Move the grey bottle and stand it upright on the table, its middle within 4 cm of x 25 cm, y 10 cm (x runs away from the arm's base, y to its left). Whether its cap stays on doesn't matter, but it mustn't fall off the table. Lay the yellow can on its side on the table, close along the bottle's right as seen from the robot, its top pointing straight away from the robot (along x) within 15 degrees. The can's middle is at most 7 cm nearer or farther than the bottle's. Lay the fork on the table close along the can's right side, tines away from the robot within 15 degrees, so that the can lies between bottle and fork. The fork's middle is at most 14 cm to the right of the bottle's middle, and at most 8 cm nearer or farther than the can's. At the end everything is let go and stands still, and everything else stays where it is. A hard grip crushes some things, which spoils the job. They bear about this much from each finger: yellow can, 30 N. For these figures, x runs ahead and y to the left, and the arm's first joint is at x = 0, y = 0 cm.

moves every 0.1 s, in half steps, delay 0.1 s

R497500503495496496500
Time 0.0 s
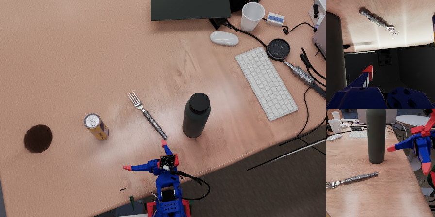C570 R491714298483532593599510514115

R494510504487494489500
R491512507480490484500
R490518511473488480500
R490518516471488479500
R491520518471488479500
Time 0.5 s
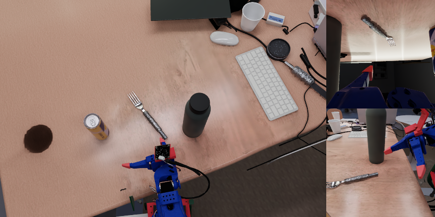C570 R490716300482549585598502519115

R493522521469486479485
R492524523469486479485
R494526523469486479471
R496528524469486480479
R499528527471488481468
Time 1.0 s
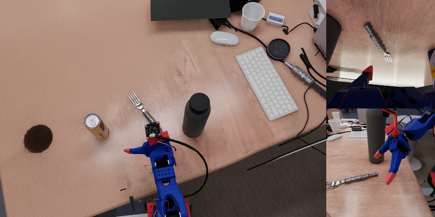C570 R488721306484572568594491532091

R501528528471486481478
R505530529468486482468
R508528531470488483477
R510516519484494490486
R510516514486494493488
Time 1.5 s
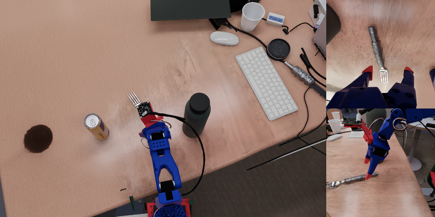C570 R487727314489588546587487547048

R510524514478490490491
R512524515480492491494
R509512510489496494500
R509514503489496496500
R512518502487496495500
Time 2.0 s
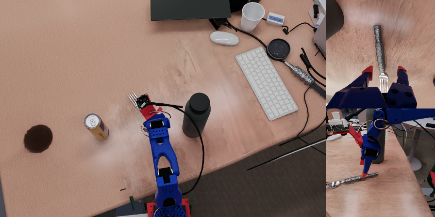C570 R487731317491593535583487554039

R512520502485496495500
R511516504487494495500
R511518504487494495500
R512516502489496496500
R508510501492498497500
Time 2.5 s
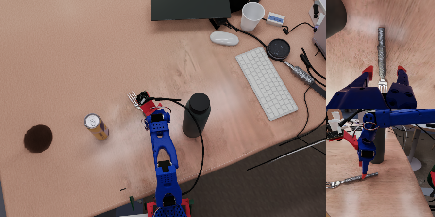C570 R488734319493596526580489560039

R507506498
R508506496
R508508494
R508508494
R508508494
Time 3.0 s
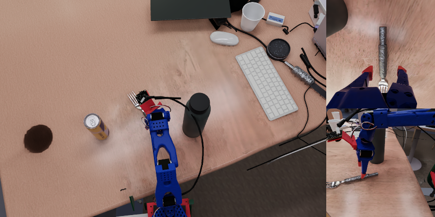C570 R489734320494597525579490560039

R506508496
R503506497
hold
hold
hold
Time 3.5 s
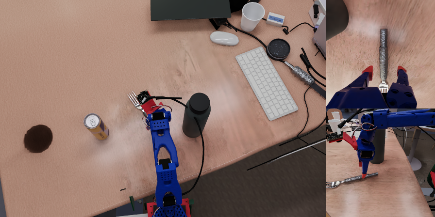C570 R489735319494597524579490560039

R499512502494500500500
R499526502488502498500
R499532502487502500500
R499530502490504499500
R500526500490504499500
R501522498490502499500
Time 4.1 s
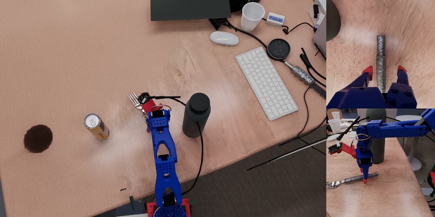C570 R489742318496599512579496561039

R492510497496502501484
R486502493500500500484
R489498496502498501475
R491496501502498501482
R492496504502500501490
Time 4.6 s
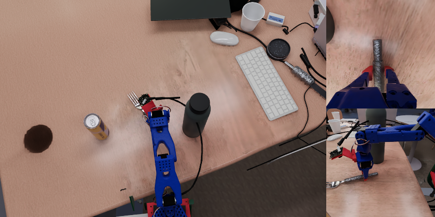C570 R489745317496600508580498560019

R493496502502500501491
R491498501502498501491
R491498501502498501491
R495488502
R498476506504500501490
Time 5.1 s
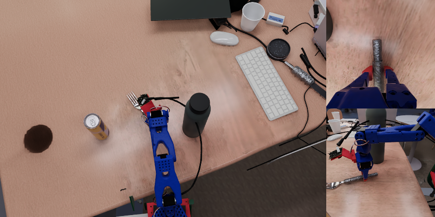C570 R488745317496600507580498561019

R496464505
R497458503
R498468506
R498486506
R497494503
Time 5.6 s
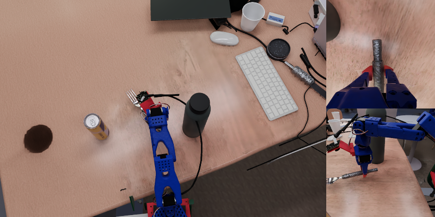C570 R488739317496600508580498561019

R497492503
R497494503
R497494503
R499496502
hold
hold
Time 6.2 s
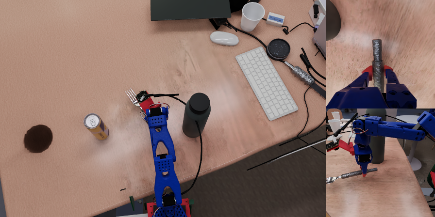C570 R488738318496600509580498561019

R510502491497510501490
R519502481494520500490
R525502466493526502490
R529502461496532501490
R532500452497536501490
R532502446497536501490
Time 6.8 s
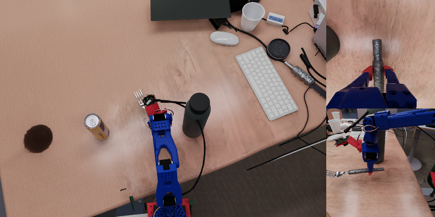C570 R492737311496600508590500544018

R531500441497536501490
R532500439497536501490
R532502439497536501490
R526504444499532502490
R517504464500520500490
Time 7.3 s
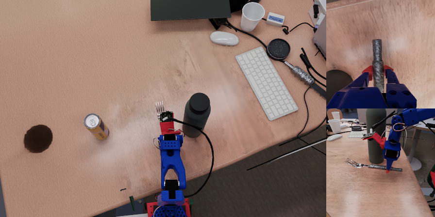C570 R499736297497600509599502514018

R514514473500516500490
R512520477500518500490
R513520475497516501490
R510514482500512500490
R507514492500506500490
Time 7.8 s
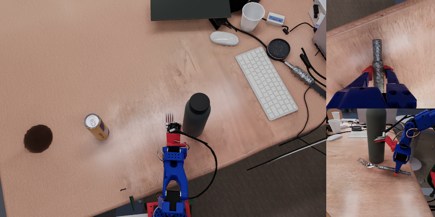C570 R501740290498600509600502501018

R505516498
R505518498
R503520492
R503518492
R503518492
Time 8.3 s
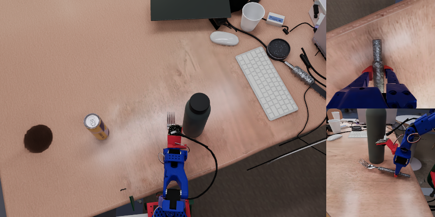C570 R502743290498599512600502499018

R504512495496502501514
R504506495496502501509
R504504495497502501506
R504506495
R504504495
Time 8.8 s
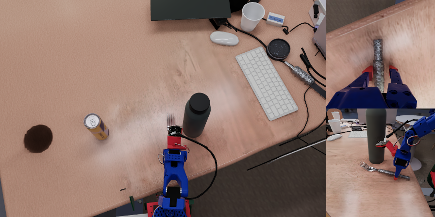C570 R502744290498599511600502499026

R504504495
R501504496
R501504496
hold
hold
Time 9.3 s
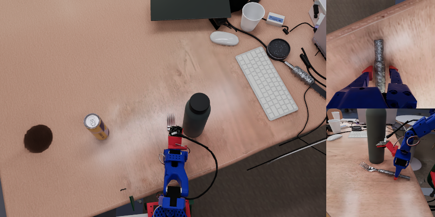C570 R502745290498599511600502498026

hold
hold
R505474504502500501500
R508450507504498499500
R486456523522492499500
R463474532532486501500
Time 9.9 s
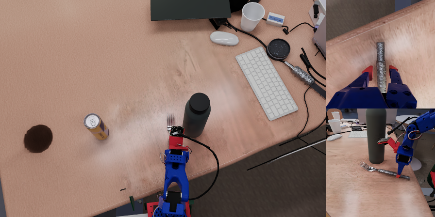C570 R502740289498600510600502498026

R450486529535482502500
R448492526535482504500
R449492524533482508510
R447490524533482508510
R447488519533482509516
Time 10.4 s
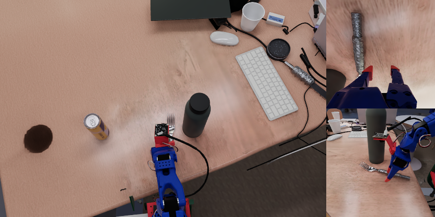C570 R491737297491592539599504514031

R447488517532482511512
R447488517531482513516
R446490515530480513512
R447492511528480512517
R449490512528482512512
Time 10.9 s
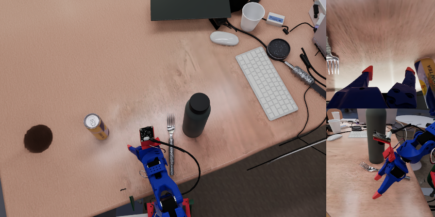C570 R477734302474574562595508531054

R450486514530482513517
R450484514530480511512
R449482514532480511515
R449480514532482511510
R468488508519488507506
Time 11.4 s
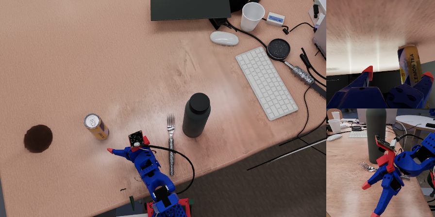C570 R466731306457552574588508546076

R470486506519488507500
R466486507525486509500
R466486507521488507500
R476490502511492504500
R478488501513492505500
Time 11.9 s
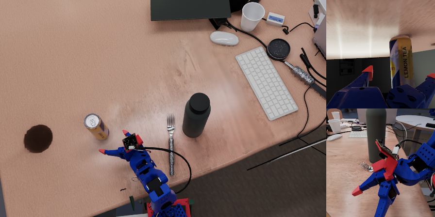C570 R460729308449537577584505554079

R478490501513492505500
R476490502513492505500
R476490502513492505500
R477488500513492505500
R477488500513492505500
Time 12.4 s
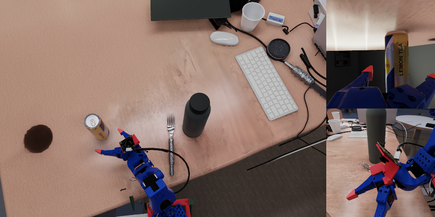C570 R456728308444528578582503558079

R481492500509494503500
R490494499
R492494497
R492494499
R492494499
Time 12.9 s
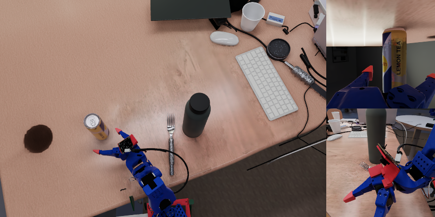C570 R455727308442525578581501559079

R492494497
R494496498
R496496501
R497496501
hold
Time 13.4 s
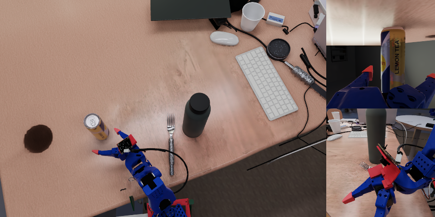C570 R454727308441524578580501560079

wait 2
R483500517507498505500
R468502536512498508500
R461504537515498512496
R462502535518498515500
R478502520509498510500
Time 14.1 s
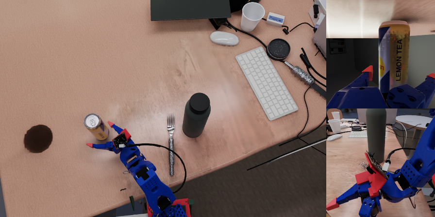C570 R447727315439512578579501561078

R484502516508500507493
R479508518510498508494
R483506507506498506482
R491500497503496503484
R495502496500498500476
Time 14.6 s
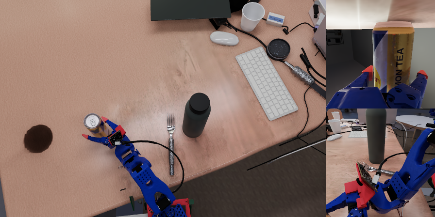C570 R442727318437502578578501563064

R498504499498500499484
R500504500498500499490
R500502500497500501492
R500504500497500501492
R500502500500500500492
R501494498
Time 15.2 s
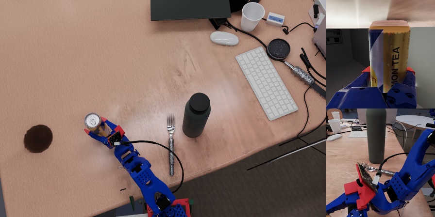C570 R442727318437502578578501563051

R501488498496500499490
R501474498
R501458498
R501476498
R501492498
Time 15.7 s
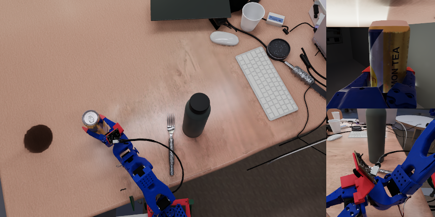C570 R442721318437502578578501563051

hold
hold
hold
hold
hold
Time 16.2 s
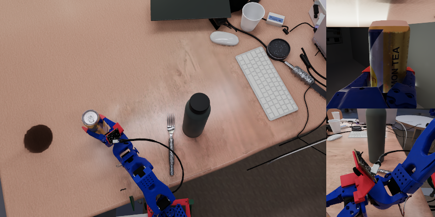C570 R442721318437502578578501563051

hold
hold
hold
R511506504491504497490
R524512511480508495490
R533514509475512493490
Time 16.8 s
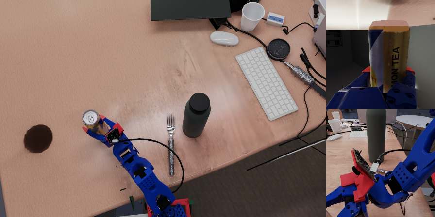C570 R442722318437507577578502563051

R542516508470514489490
R544514503468514489490
R542512500468514489490
R544512496468514489490
R544510496468514489490
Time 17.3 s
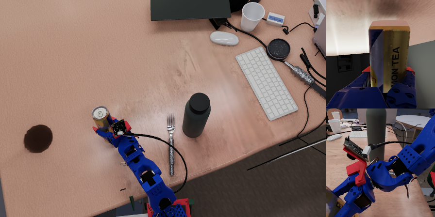C570 R451725318447536577584510554051

R544510494468514489490
R543508492470516489490
R543506492470516489490
R542502494472516490490
R544502494474516489490
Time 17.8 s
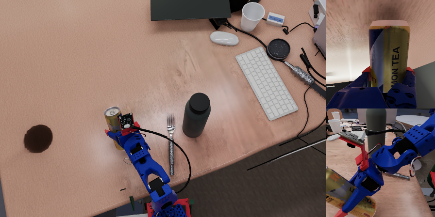C570 R461729314461564566590513541051

R545504493472516488490
R545504493472516488490
R546502495474516489490
R544504494472516488490
R542504494472514490490
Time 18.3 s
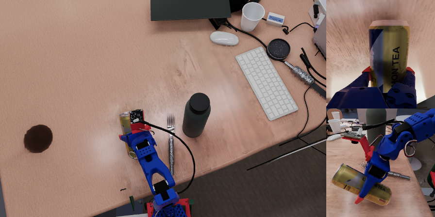C570 R473732309478585547596510526051

R544508490470514489490
R544512488468514489490
R544512488470514489490
R544510488469514491490
R543512487469512491490
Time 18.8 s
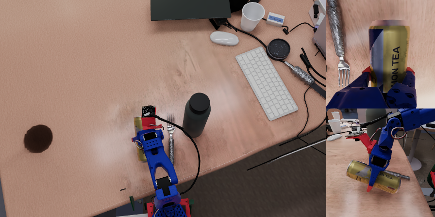C570 R483734305491597523599506512051

R541512487468512493490
R534520489472512494490
R526526492480510497490
R521522495484508498490
R513520498492504499490
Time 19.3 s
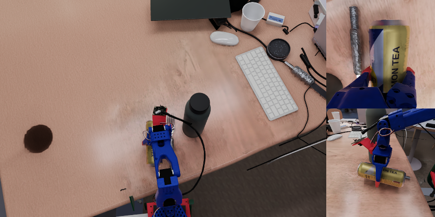C570 R491738301498600500600502503051

R506520500
R504520499
R507520498
R506520496496502501490
R505520498
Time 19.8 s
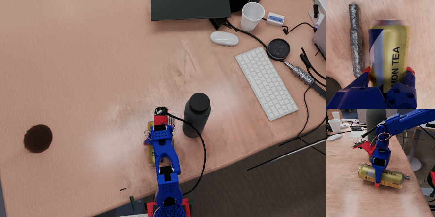C570 R492741302498600499600502502051

R505516498
R507510498498502499514
R507508498498502499512
R504506499498502499509
R504506499
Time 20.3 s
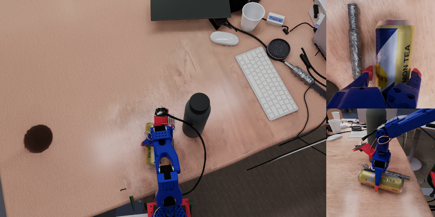C570 R492743302498600498600502502060

R504506499
R504504499
hold
hold
hold
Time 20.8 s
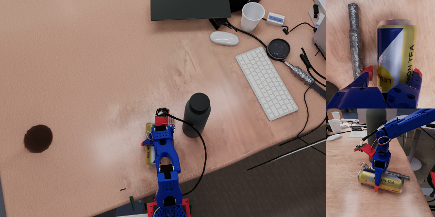C570 R492743301498600497600502501061

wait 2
R503474503502500501500
R506444508
R514426509516498502500
R523422508528496504500
R528438504534496501500
R529460502534496499500
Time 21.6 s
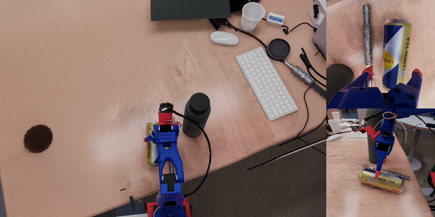C570 R496729302497600509600503504061

R530468504539500497511
R530472504540502495511
R531476502538504494517
R531478502536510494512
R531478502536514496516
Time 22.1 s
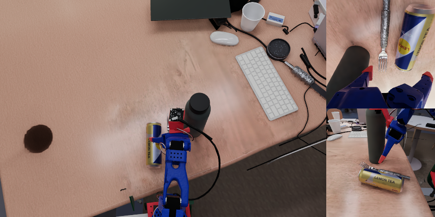C570 R505722304501591542600498503076

R531478502534516495511
R531480502533520497514
R531480502533522497510
R530478498533522497509
R529478497533522497505
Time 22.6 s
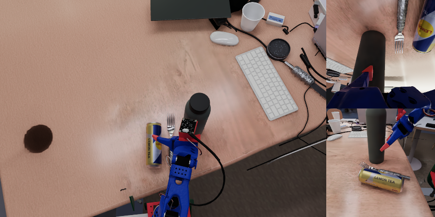C570 R513717305513574566599495486095

R529478495533520497500
R530478494533520497500
R529476491534520495500
R527476488534520495500
R528476487534518493500
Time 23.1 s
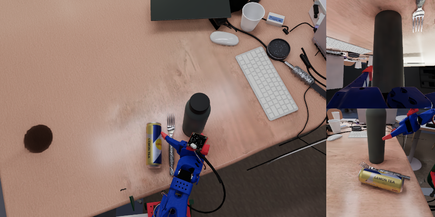C570 R521711303530550581594498467098

R526478486535518491500
R514486490520510497500
R501496496
hold
R500496500
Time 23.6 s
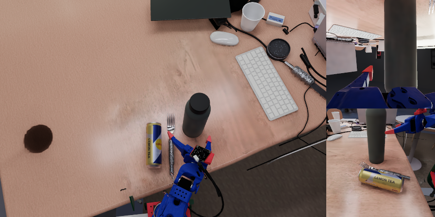C570 R526708301540534585590501457098

hold
hold
hold
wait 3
R503496516505498498500
R505492534510496495500
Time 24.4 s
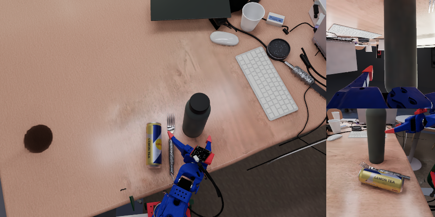C570 R526707302540532586590501457098

R506502549510494495500
R505500553515492493500
R501502539510494495500
R499504532508494496495
R499504532508494496495
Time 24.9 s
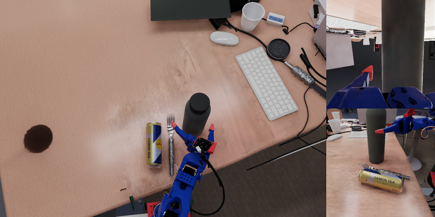C570 R528708311539522589591501459098

R496506528507496498500
R495502520505496498500
R497504516503496499500
R496504518505496498500
R496506518505496498500
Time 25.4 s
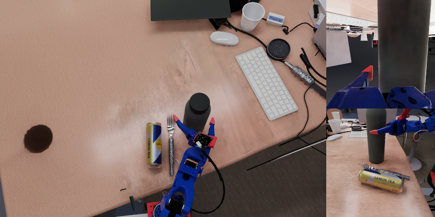C570 R529709316538516591592502461095

R496506518
R491504514500496500483
R486500510502494501483
R489500507500496500469
R494500506501496498477
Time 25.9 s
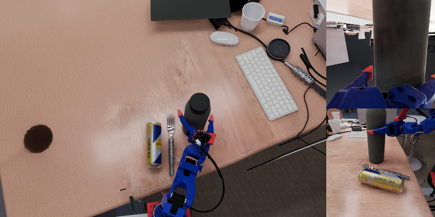C570 R528709318536514592593502463077

R497502503500498500485
R499502504498498499486
R499502504498498499487
R499502504500498500487
hold
hold
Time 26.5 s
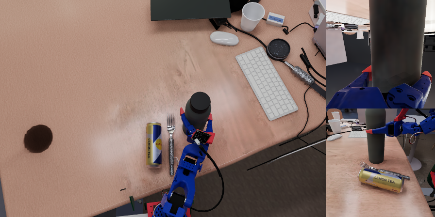C570 R527709319535514592593502464072

hold
hold
R500490523505498498490
R503482546508496496490
R493482561508490496490
R484480571508486496490
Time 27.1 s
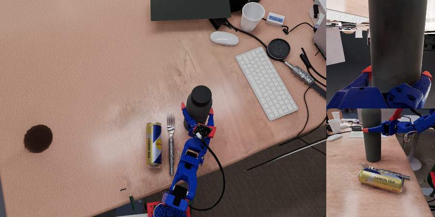C570 R529709325534513593594502465072

R481480561507488498490
R465480556507484498490
R452482557506482500490
R450480550507482498490
R439480540507480498490
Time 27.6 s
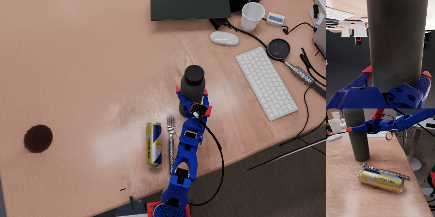C570 R523709340524512596597502476072

R430482535506478500490
R431482529504478499490
R424482518504478499490
R418482509506476500490
R424482505506478500490
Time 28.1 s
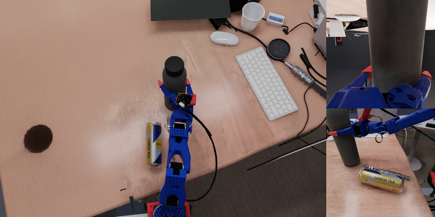C570 R509708346509512599600502491072

R421484495504478499490
R420486487504476501490
R425488484504478501490
R426484474506478502490
R425484465506476502490
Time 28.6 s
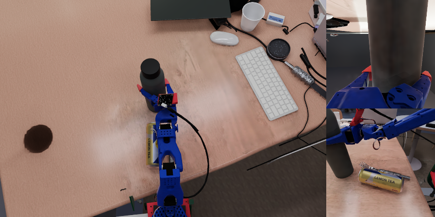C570 R492708345492511599600501508072

R433484468504478501490
R438486459504480501490
R443486446506480502490
R450486449505480504490
R459482443503482503490
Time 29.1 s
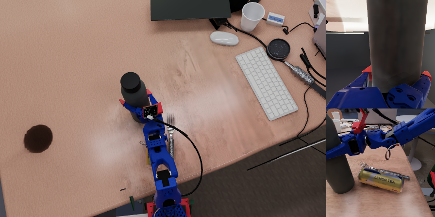C570 R478709335476511596597501524072

R471480432505484504490
R477476439507486505490
R489478447508490503490
R498476453508494503490
R503476461509496505490
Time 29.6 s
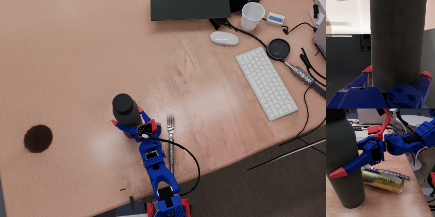C570 R474709320466514593594501534072

R502474469509496505490
R501474479509498505490
R497482490509498505490
R497488497507498505490
R496492499507498505490
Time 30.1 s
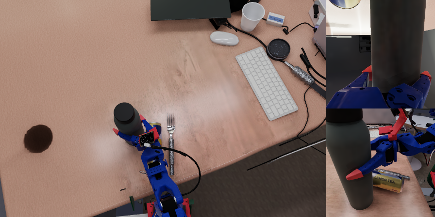C570 R475709315465515593594501535071

R496494499507498505490
R497498497503498503490
R497504497498498499490
R498506495
R497504497498498499516
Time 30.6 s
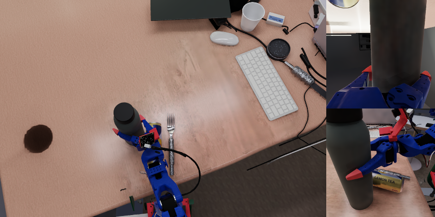C570 R475709315465513593594501535071

R497500497500498500517
R497502497500498500513
R497502497
R497500497
R497500497
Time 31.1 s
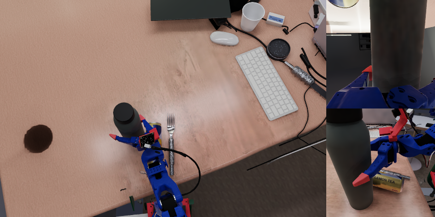C570 R475709315465512593594501535085

hold
R496498499
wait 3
R511498493494504498500
R525498490487508495500
R528496476485508495500
R528498469485506495500
R526500473487506495500
R523500483489506496500
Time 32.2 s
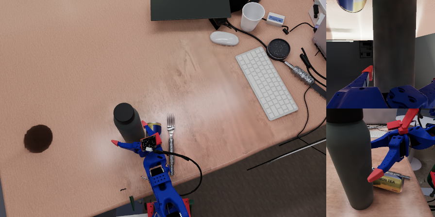C570 R477708309466524591594501535085

R523488478485506495500
R523476470479506493500
R518478485490506499500
R510484501
R509494503
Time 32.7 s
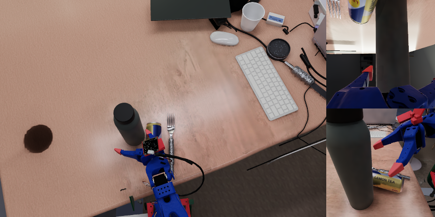C570 R480707303468539586594501534085

R511496504
R511496504
R509496503
R506496502
R504498501
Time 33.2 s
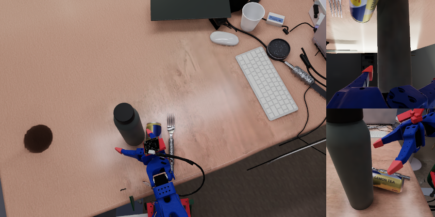C570 R481707303469538587594502533085

hold
hold
hold
hold
hold
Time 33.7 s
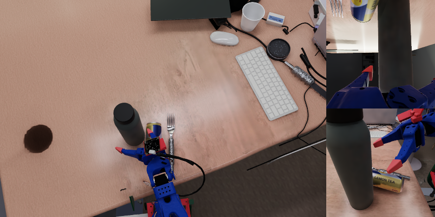C570 R481706303470538587595502532085

hold
hold
hold
hold
hold
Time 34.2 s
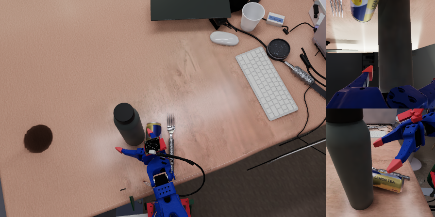C570 R481706303470538587595502532085

hold
hold
hold
hold
hold
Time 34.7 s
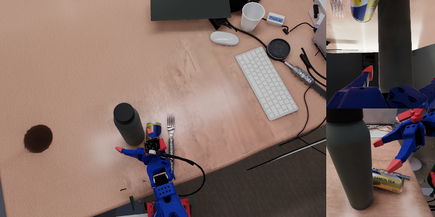C570 R481706303470538587595502532085

done
